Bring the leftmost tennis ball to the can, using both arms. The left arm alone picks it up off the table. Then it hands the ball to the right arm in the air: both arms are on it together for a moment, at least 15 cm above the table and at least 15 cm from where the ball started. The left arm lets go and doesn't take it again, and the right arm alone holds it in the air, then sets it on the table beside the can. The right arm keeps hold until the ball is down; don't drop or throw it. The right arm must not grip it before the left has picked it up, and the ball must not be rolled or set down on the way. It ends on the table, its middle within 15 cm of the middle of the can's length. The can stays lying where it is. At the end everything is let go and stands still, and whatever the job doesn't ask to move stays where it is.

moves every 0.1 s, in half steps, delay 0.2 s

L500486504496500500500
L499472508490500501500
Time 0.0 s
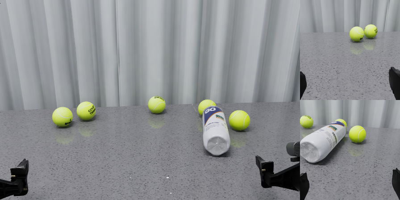C520 R572580374492514599599493509100 L422578362491508599600500509100

L500444522482502503500
L501406532480502504500
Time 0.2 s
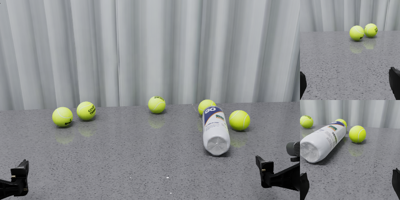C520 R572580374492514599599493509100 L422579362491511599600500509100

L501378558480504504500
L502374580476506504500
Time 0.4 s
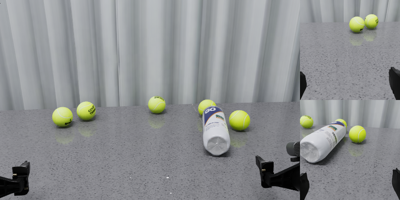C520 R572580374492514599599493509100 L422578364491519598600501509100

L502386606472508504500
L502398623470512504500
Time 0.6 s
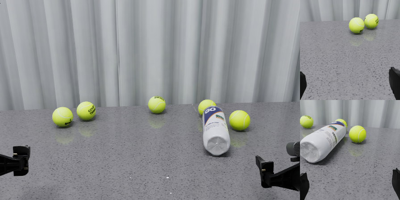C520 R572580374492514599599493509100 L422571368492528596600502508100

L503420635472514502500
L505434643474514500500
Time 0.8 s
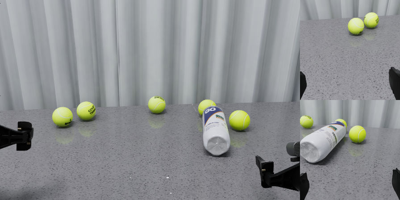C520 R572580374492514599599493509100 L422564377493538592600505505100

L504456647476514498500
L505468645478514498500
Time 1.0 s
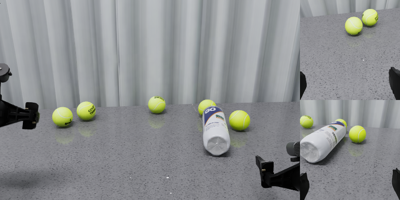C520 R572580374492514599599493509100 L421561388496549587600506501100

L507484641482516497500
L507494637484516497500
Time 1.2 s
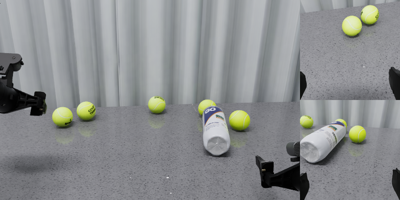C520 R572580374492514599599493509100 L421561401499558581600506497100

L510506631486516495500
L510512625488516495500
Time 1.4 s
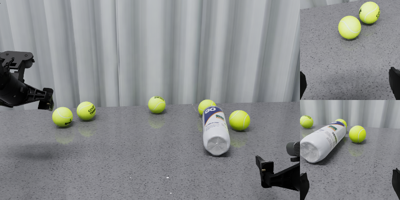C520 R572580374492514599599493509100 L421565413503565576600505492100

L513514609492514493500
L515510595496514494500
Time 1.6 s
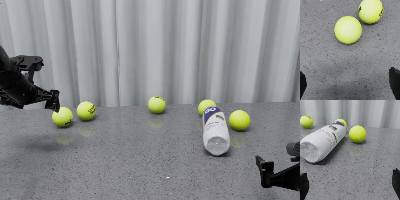C520 R572580374492514599599493509100 L421571425506571570599504487100

L516494572500510494500
L518478558504508494500
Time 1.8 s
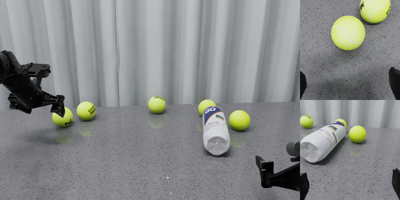C520 R572580374492514599599493509100 L421580434509576565599502484100

L517456537510506495500
L518438524512504495500
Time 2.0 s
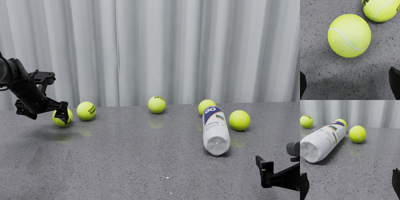C520 R572580374492514599599493509100 L420587440511579561598500481100

L517422511514504495500
L517410507517502493500
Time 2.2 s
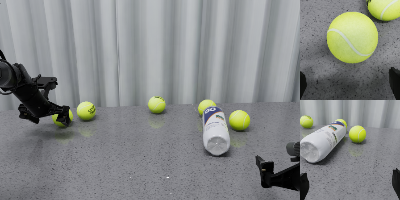C520 R572580374492514599599493509100 L420591443512580559598500481100

L518406503518504495500
L518406503518502495500
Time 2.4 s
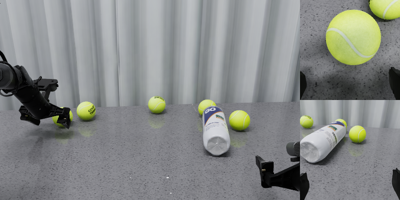C520 R572580374492514599599493509100 L420593443512580558598499481100

L516406503516502495500
L516406503516502495500
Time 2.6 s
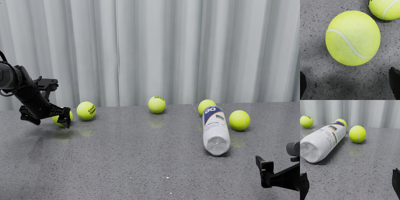C520 R572580374492514599599493509100 L420593444512580559598499481100

L516414501514502495500
L512436499512502497500
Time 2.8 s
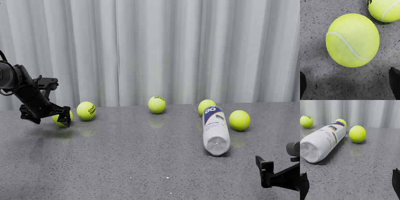C520 R572580374492514599599493509100 L421591444513579560598499480100

L508464497506502498500
L504488498
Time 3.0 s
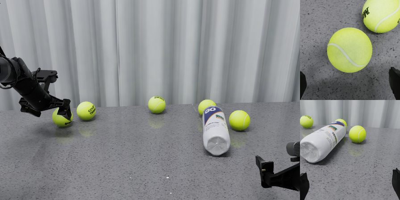C520 R572580374492514599599493509100 L422584445514577563598499480100

hold
hold
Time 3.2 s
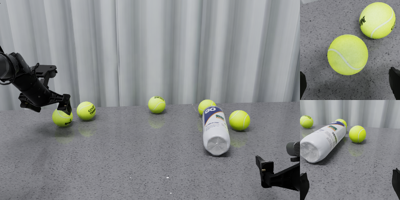C520 R572580374492514599599493509100 L422581444514575564598499480100

hold
hold
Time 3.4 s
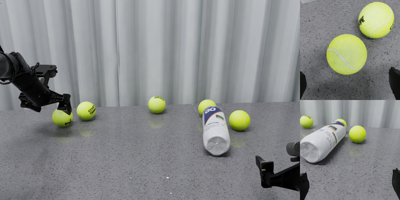C520 R572580374492514599599493509100 L422581444514576564598499480100

L502518520
L505532535
L505534533
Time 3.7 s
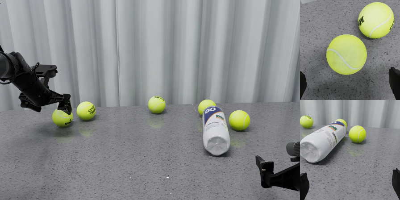C520 R572580374492514599599493509100 L422581445515575564598499479100

L503536534
L501530534
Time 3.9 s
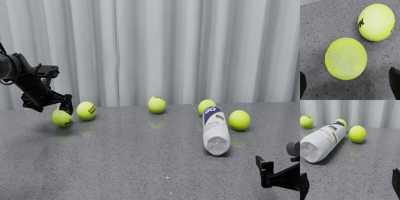C520 R572580374492514599599493509100 L423583447515576564598498479100

L499524534
L500522530
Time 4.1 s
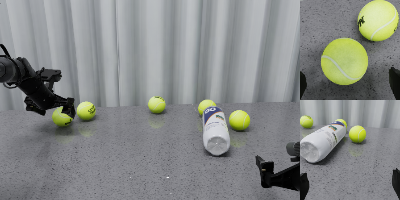C520 R572580374492514599599493509100 L424586449515576563598498478100

L498518526
L498514522
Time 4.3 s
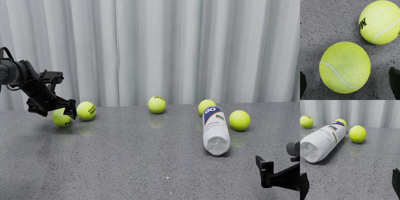C520 R572580374492514599599493509100 L424589451515576563598498478100

L498510520
L498508520
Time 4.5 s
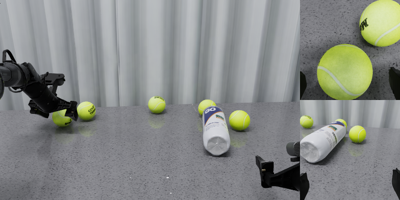C520 R572580374492514599599493509100 L425590453515576563597498478100

L496508520
L497508518
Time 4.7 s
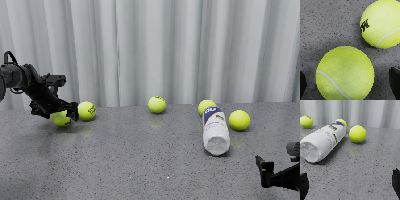C520 R572580374492514599599493509100 L425592454516576563597498478100

L495504514504496500494
L493500509504496500494
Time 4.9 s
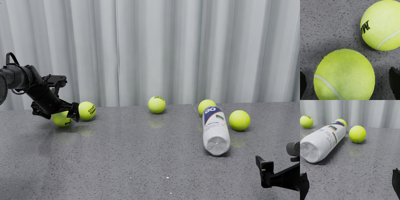C520 R572580374492514599599493509100 L425593455516576562597498478100

L493496508504496500488
L494496506504496500488
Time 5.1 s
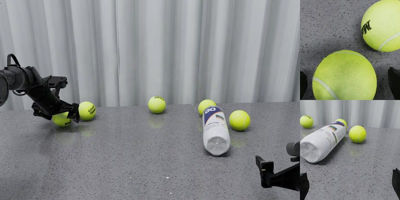C520 R572580374492514599599493509100 L425593456516576563598498478096

L494496506502496500488
L494496506502498500488
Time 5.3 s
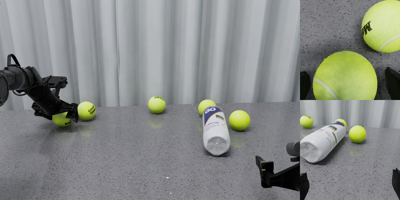C520 R572580374492514599599493509100 L425593456515576563598498478087

L496498504502498500488
L496498502502500502488
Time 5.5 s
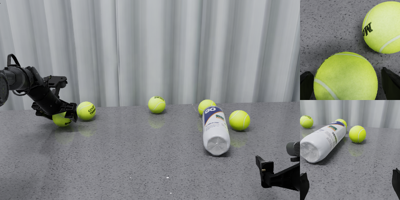C520 R572580374492514599599493509100 L425593456515576563598498479078

L496498502502500502488
L498500500500500502488
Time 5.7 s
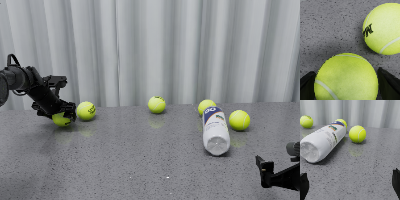C520 R572580374492514599599493509100 L425593457515576564598498479070

L498500498500500502494
L498500500500500500494
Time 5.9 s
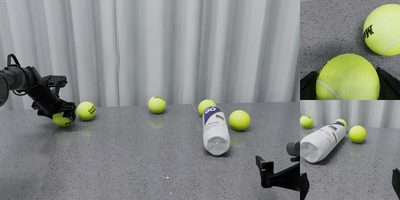C520 R572580374492514599599493509100 L425593457515575564598498479068

L500500498500500500494
L500500498500500500504
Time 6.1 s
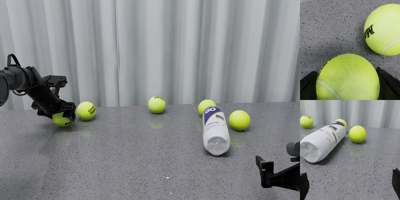C520 R572580374492514599599493509100 L425593457515575564598499479068

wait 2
L500484500502500498500
L502466502504500498500
L512434501509500493500
L522402498513500487500
R494496502494498500500 L549378484514500477500
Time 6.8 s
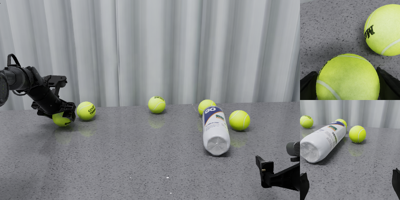C520 R572580374492514599599493509100 L425592457515575564598499479068

R488490503486494497500 L573370470513502467500
R471478508476486494500 L598382452507506458500
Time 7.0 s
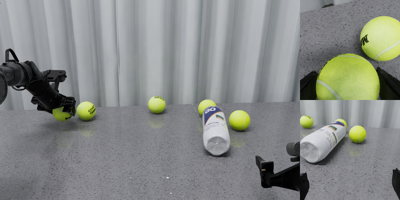C520 R572580374492514599599493509100 L426585457516573567598497479068

R457458511470480494500 L615400439502508454500
R432444517469468492500 L622424427494510451500
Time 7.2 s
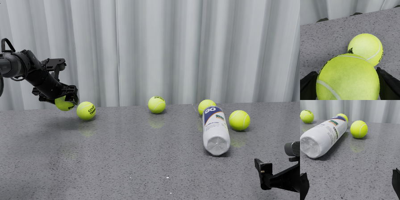C520 R571582374490520597599493511100 L431575455522569569597490479068

R416440519465460491500 L625438420488512449500
R400436520468452493500 L623448413484512447500
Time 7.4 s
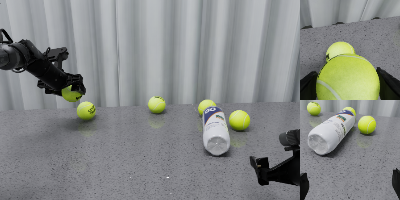C520 R567579375484530594598493519100 L440567450530565570595480478068

R392434522472448496500 L622454407482512446500
R392436518478446498500 L620460401478514446500
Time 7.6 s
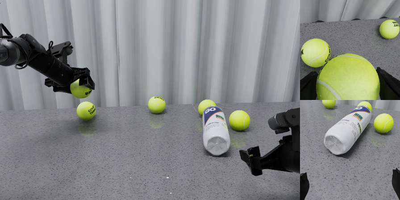C520 R560575377474540588595493531100 L449562444540562568592468476068

R417446513490456503500 L586474431483512461500
R407436511493452508500 L584476428479512460500
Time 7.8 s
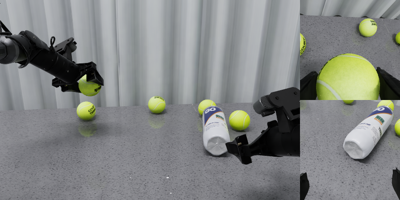C520 R551571378464548580590494544100 L458558437549559565586455476068

R389424511495444512500 L589478415475512456500
R375414512497438514500 L605478394468516447500
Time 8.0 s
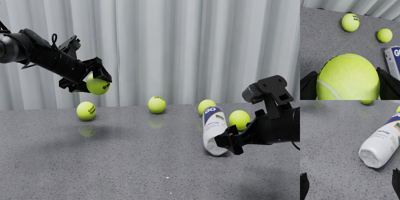C520 R545568380454551573583496555100 L464555431555556562581447475068

R367406508503432518500 L610474380464518443500
R363400503504432524500 L608474376463518441500
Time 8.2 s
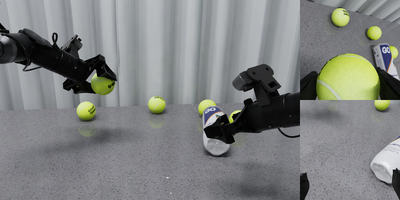C520 R537563382445552565575498566100 L470553424561553559575438477068

R374402498508436527500 L596478379460518445500
R384398491512438531500 L585482384460518447500
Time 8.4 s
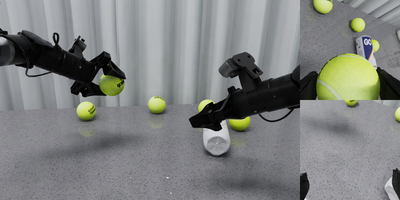C520 R528558386434551555564500577100 L477550415570548554566427480068

R403408482512448531500 L570486403463518455500
R418412475512454529500 L559488416467516459500
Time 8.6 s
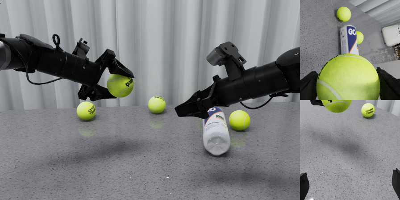C520 R519553389424547545552501585100 L484548406576542549555418485068

R438422469508462527500 L547492439472516470500
R453430462506468525500 L538496455478514476500
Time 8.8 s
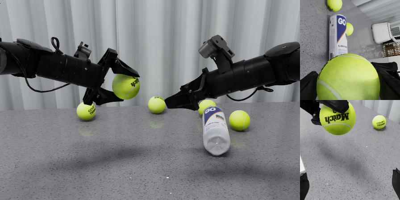C520 R513550391418543538543501590100 L488547399581538545547413489068

R467438457504474520500 L530498470481514480500
R476442454503478518500 L526500478483512485500
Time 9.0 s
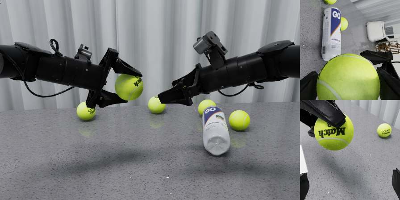C520 R509548393415540535538500592100 L489546396583535544543410492068

R478444454501482518500 L524500482485512487500
R480446452501482518500 L524502482487514487500
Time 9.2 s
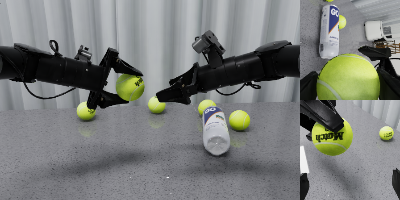C520 R508547393414539534536499593100 L490546395583534543541409494068

R480446454501482518500 L523502484487514487500
R482446454501482518500 L523504484487514487500
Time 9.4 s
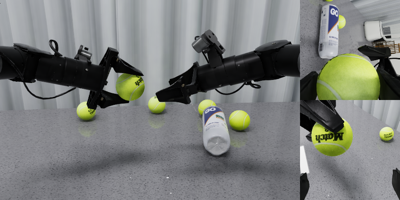C520 R508547393414539534536499593100 L490546394583534543541409494068

R483452457501484516500 L521504488489512491500
R487466465501486512500 L515506491492508495500
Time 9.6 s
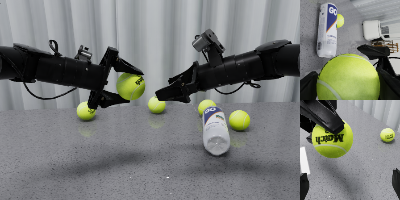C520 R507545392413537532535500594100 L491545394585533542538408495068

R492480475500490506500 L508504495494506498500
R495492488 L504498496
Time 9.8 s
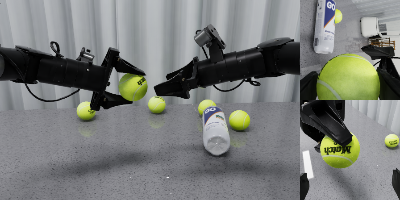C520 R506542390411533530532501595100 L492546393586532539536407497068

R498498494 L502496498
L500494500
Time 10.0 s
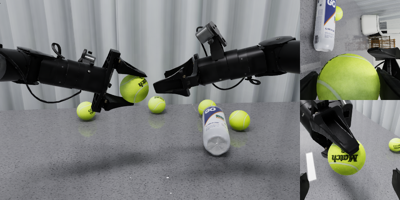C520 R506540388409532527529501596100 L493547392587532537536407497068

L500496502
hold
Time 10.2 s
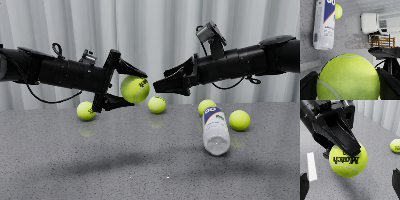C520 R505540388409532527528501596100 L493546392587532536536407497068

hold
hold
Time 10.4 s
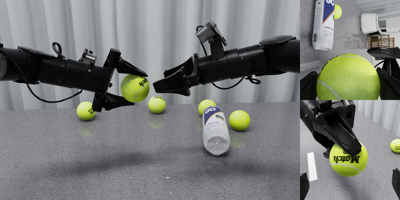C520 R505540388409532527528501596100 L493546392587532536535407497068

R484506505
R467512509
R453516516
R450520528
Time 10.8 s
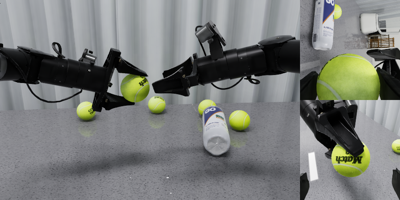C520 R504540386408532525527501596100 L493546392587532536535406497068

R454518528500506500500
R470512524502506500500
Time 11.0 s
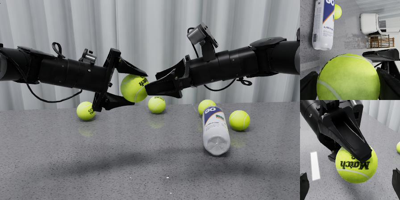C520 R500541386408532524526502597100 L493546392587532536535406497068

R474510520504506500500
R476508518
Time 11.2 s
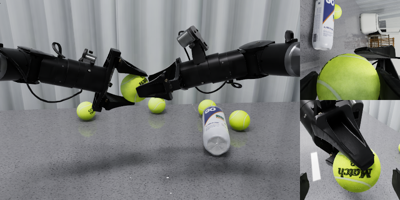C520 R496543388408532524526503596100 L493546392587532536535406497068

R478508518
R481506517
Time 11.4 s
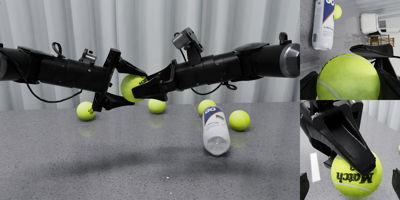C520 R494544389408532525527503596100 L493546392587532536535406497068

R483506515
R485504513
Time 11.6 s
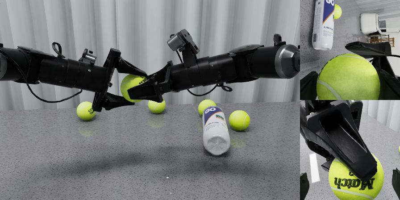C520 R492544389408531525527503596100 L493546392587532536535406497068

R485504511
R487504511
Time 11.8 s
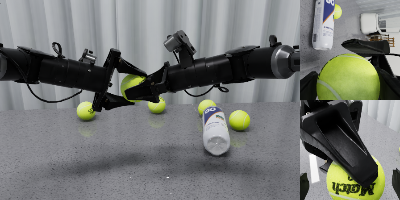C520 R490545390408531525528504596100 L493546392587532536535406497068

R491502509504502498494
R497500508504502496494
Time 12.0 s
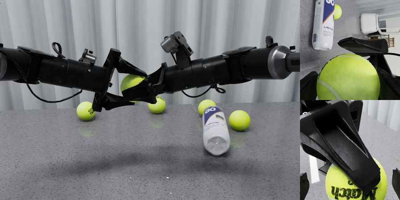C520 R489546390408531525528504596100 L493546392587532536535406497068

R499498508504502496488
R502498506504502498488
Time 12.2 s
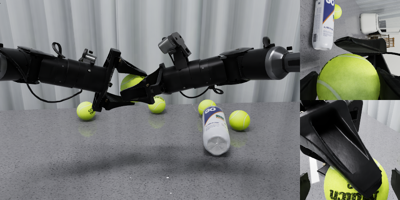C520 R488546391409531526528504596096 L493546392587532536535406497068

R504500506504500496488
R504502506504500496488
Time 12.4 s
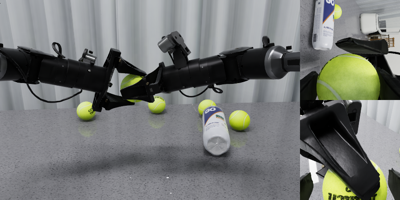C520 R488545391409531526528504596087 L493546392587532536535406497068

R502502504504500496488
R502502500504500498488
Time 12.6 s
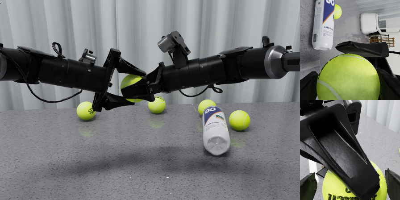C520 R488545391409531526528503596078 L493546392587532536535406497068

R500502500502500498488
R500502496502498498488
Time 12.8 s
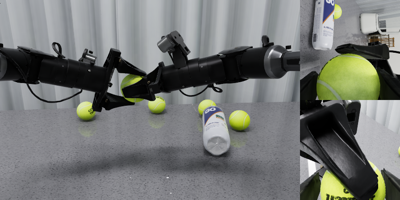C520 R488545392409532527529502596070 L493546392588532536535406497068

R500500496500498500494
R500500498500500500494
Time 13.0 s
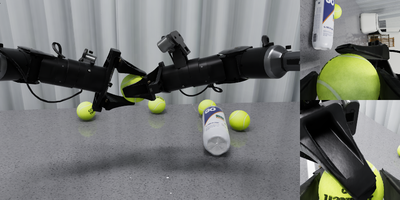C520 R488545392409532527529502596068 L493546392588532536535406497068

R500502496500498500494
R500500498500498500504
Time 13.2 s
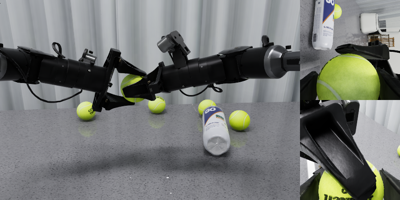C520 R488545392409532527529502596068 L493546392588532536535406497068

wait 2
L500500500502500500533
L500500500502500500533
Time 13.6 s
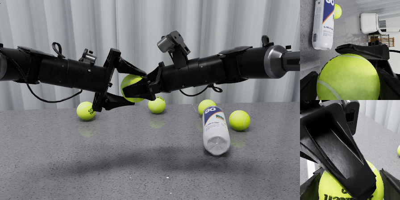C520 R488545392409532527529502596068 L493546392588532536535406497068

L498500500500498500521
hold
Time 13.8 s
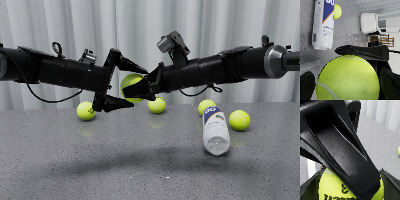C520 R488546391409532526528501596068 L493546392588532536535406498088

R502500504
R502500504
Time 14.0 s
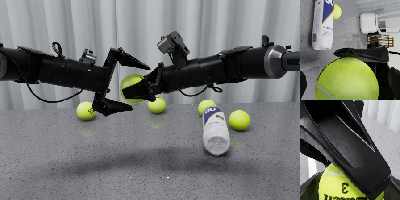C520 R487546391409532525527501596068 L493546392587532537535406498099

hold
L485496493500496500500
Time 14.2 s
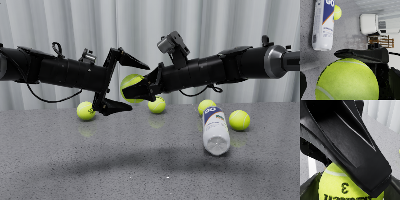C520 R488546391409532525527501596068 L493546393587532537535406498100

L471490490500494500500
R515498507500504498500 L441480481504486502500
R531498512500506498500 L420474478506478504500
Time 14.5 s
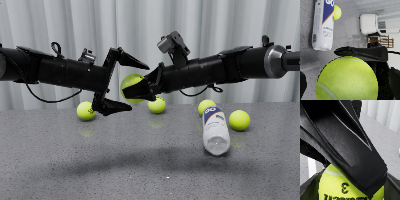C520 R488546391409532526527501596068 L492545392587531538535406498100

R558504533499512492500 L406474471508474507500
R577508544497516488500 L400474468509472509500
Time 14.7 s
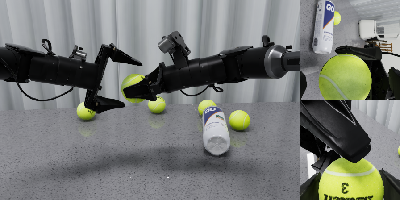C520 R489546393409532527529501596068 L487543391585530543535406498100

R596518558493522483500 L412484473509474511500
R607522569492524479500 L425492480507476513500
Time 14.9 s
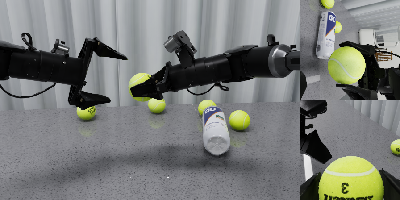C520 R494547396411534530533501594068 L478539389580530552536407498100

R617522571490528479500 L449502490503482510500
R621526572490530479500 L464508497499488508500
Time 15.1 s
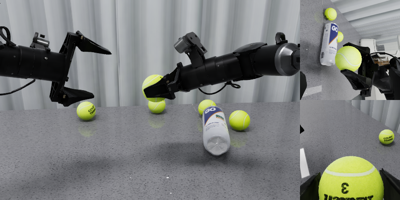C520 R502549401415540535539502592068 L471536386575529559538408497100

R625536568486532479500 L480514504498494504500
R627540564484534479500 L489516509
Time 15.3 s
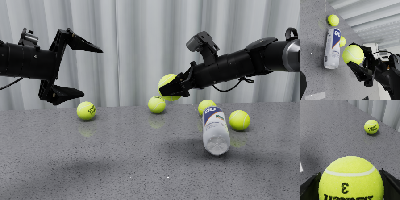C520 R512550407421545540546501589068 L467534384572529563541409496100

R632542559484536479500 L493516509
R634542553484536479500 L495514510
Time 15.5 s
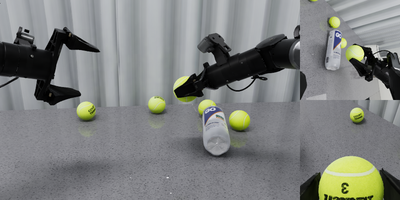C520 R523554412427552545554502584068 L466534384571530564541409496100

R637544543482536478500 L495514512
R640546537481538480500 L495514512
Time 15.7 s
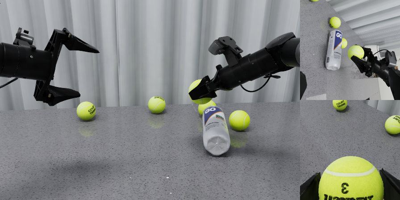C520 R534557417435558549562503579068 L466534384571530564541409497100

R640554529481538480500 L497514510
R639560523481536480500 L497512510
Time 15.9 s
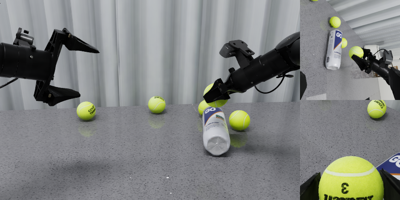C520 R545561420443565551569504572068 L466534383571530564541409497100

R623580516481532482500 L497508508
R608598510483528483500 L498504506
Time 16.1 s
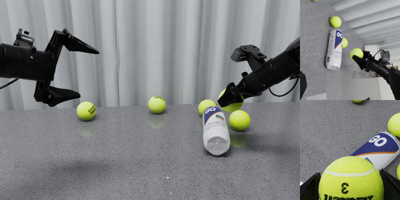C520 R556565421452570552576504564068 L466535384571530564541409497100

R572606506487518487500 L498502504
R548604506493512487500
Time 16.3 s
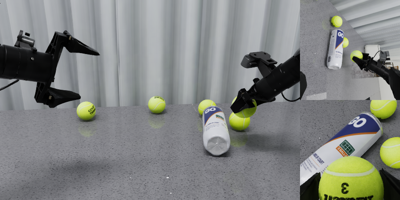C520 R566572422459575551581505558068 L466536384571531563541409498100

R530586506499506490500
R518566505503504492500
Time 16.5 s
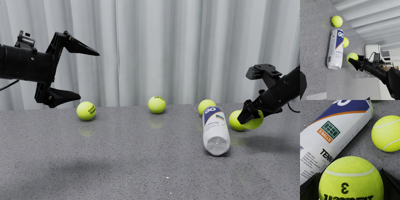C520 R571581422463579549584506554068 L466536384571531563541409498100

R514548505504504494500
R512536503502504494500
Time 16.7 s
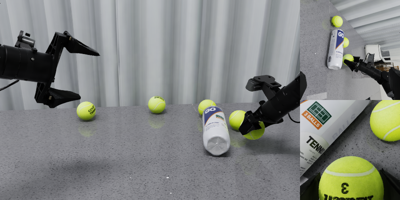C520 R572588421464580548585506553068 L465536384571531563542409498100

R512530501502504494500
R510526501500502494500
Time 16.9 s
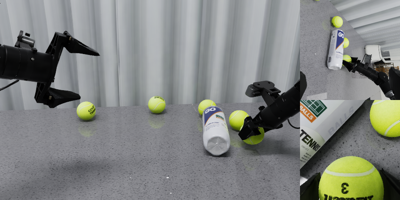C520 R572591422465580549585505553068 L465536384571531563542409498100

R508520501500502494500
R508514499
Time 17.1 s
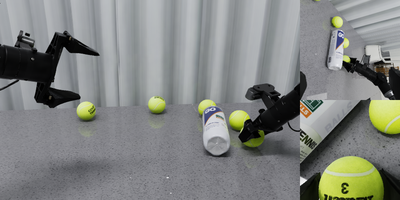C520 R573593422466580550585505552068 L465536385571531564542409498100

R508514499500502494514
R506516496
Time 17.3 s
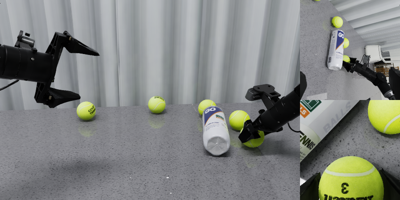C520 R573593422466579550586504551068 L465536385571531564542409498100

R506514496500500494496
R504510498500500496490
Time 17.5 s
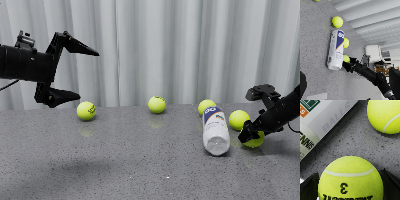C520 R573593422466579550586504551076 L465536385571531564542409498100

R504506498
R502504498
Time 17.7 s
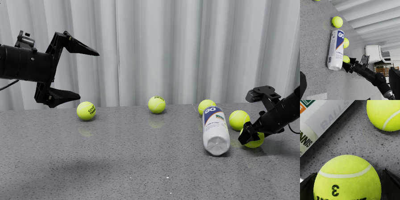C520 R574594422467580551586503551073 L465536385571531564542409498100

R500504500
hold
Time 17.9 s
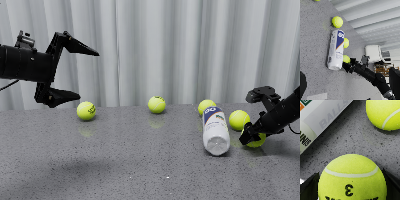C520 R574594422468580551586503551070 L465536385571531564542409498100

hold
hold
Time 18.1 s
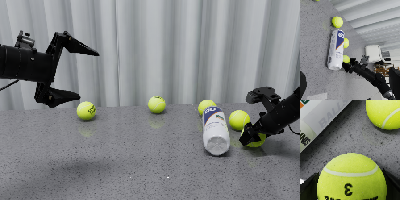C520 R574595422468580551586502551070 L465536385571531564542409498100

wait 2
R505480492500500500518
R509460485500500500518
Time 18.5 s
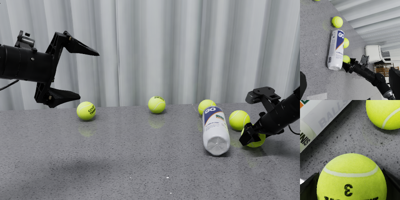C520 R574595422468580551586502551070 L465536385571531564542409498100

R514428473498500500509
R519402465
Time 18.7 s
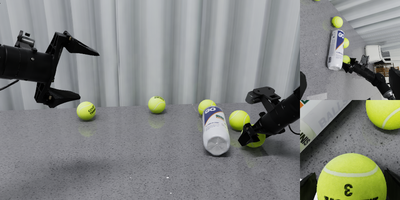C520 R574594421468580551586502551083 L465536385571531564542409498100

R523392462
R525392460
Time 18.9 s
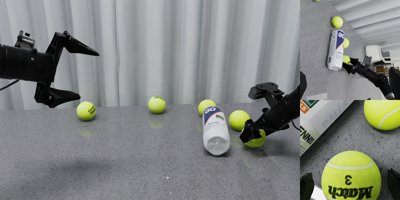C520 R575589420468580550586502551088 L465536385571531564542409498100

R520426472
R511460485
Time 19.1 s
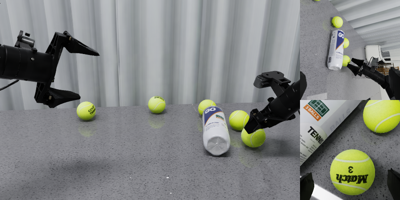C520 R577580417467580550586503552088 L465536385571531564542409498100

R506484494
R506492498
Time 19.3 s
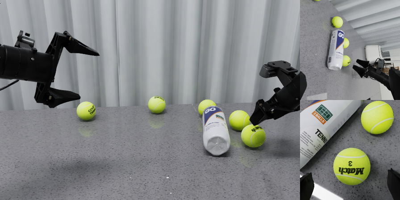C520 R578575414467580550586503552088 L465536385571531564542409498100

R506490500
R506490500
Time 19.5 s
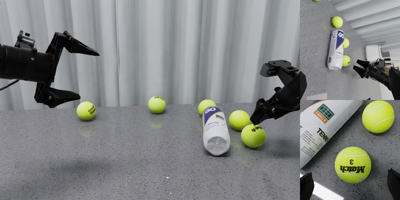C520 R578574414467581549585503552088 L465536385571531564542409498100

R506492500
R504494500
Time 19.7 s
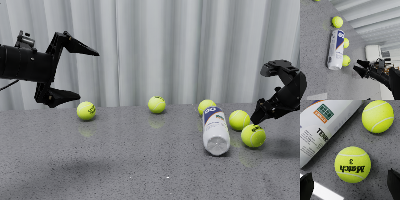C520 R578574414467581549586503552088 L465536385571531564542409498100

hold
hold
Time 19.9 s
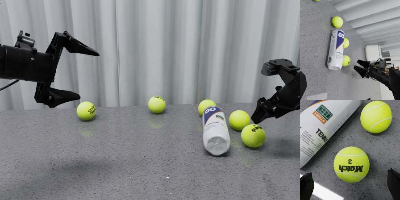C520 R579574414468581550586503551088 L465536385571531564542409498100

hold
hold
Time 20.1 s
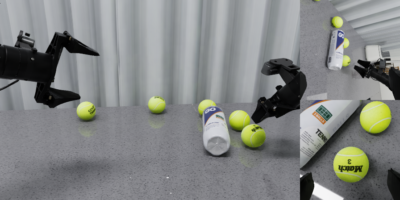C520 R579573414468581550586503551088 L465536385571531564542409498100

hold
hold
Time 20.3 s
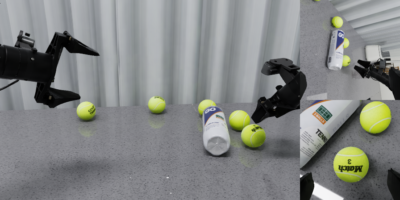C520 R579573414468581550586503551088 L465536385571531564542409498100

hold
hold
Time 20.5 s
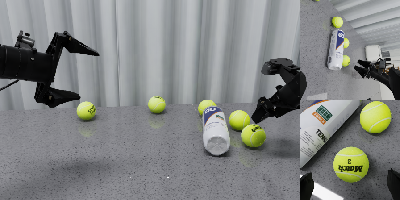C520 R579573414468581550586503551088 L465536385571531564542409498100

hold
hold
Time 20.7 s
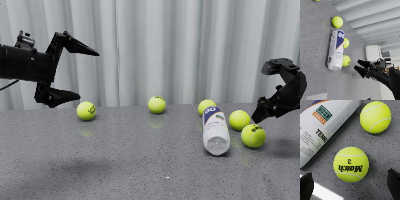C520 R579573414468581550586503551088 L465536385571531564542409498100

hold
hold
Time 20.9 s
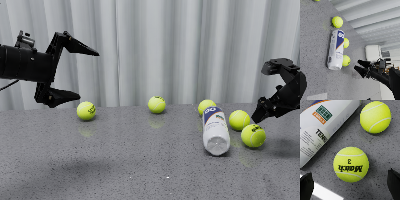C520 R579573414468581550586503551088 L465536385571531564542409498100

hold
hold
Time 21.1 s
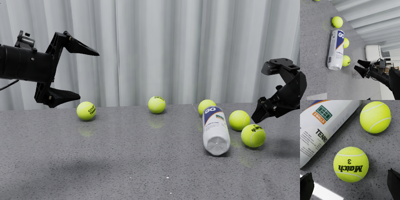C520 R579573414468581550586503551088 L465536385571531564542409498100

done
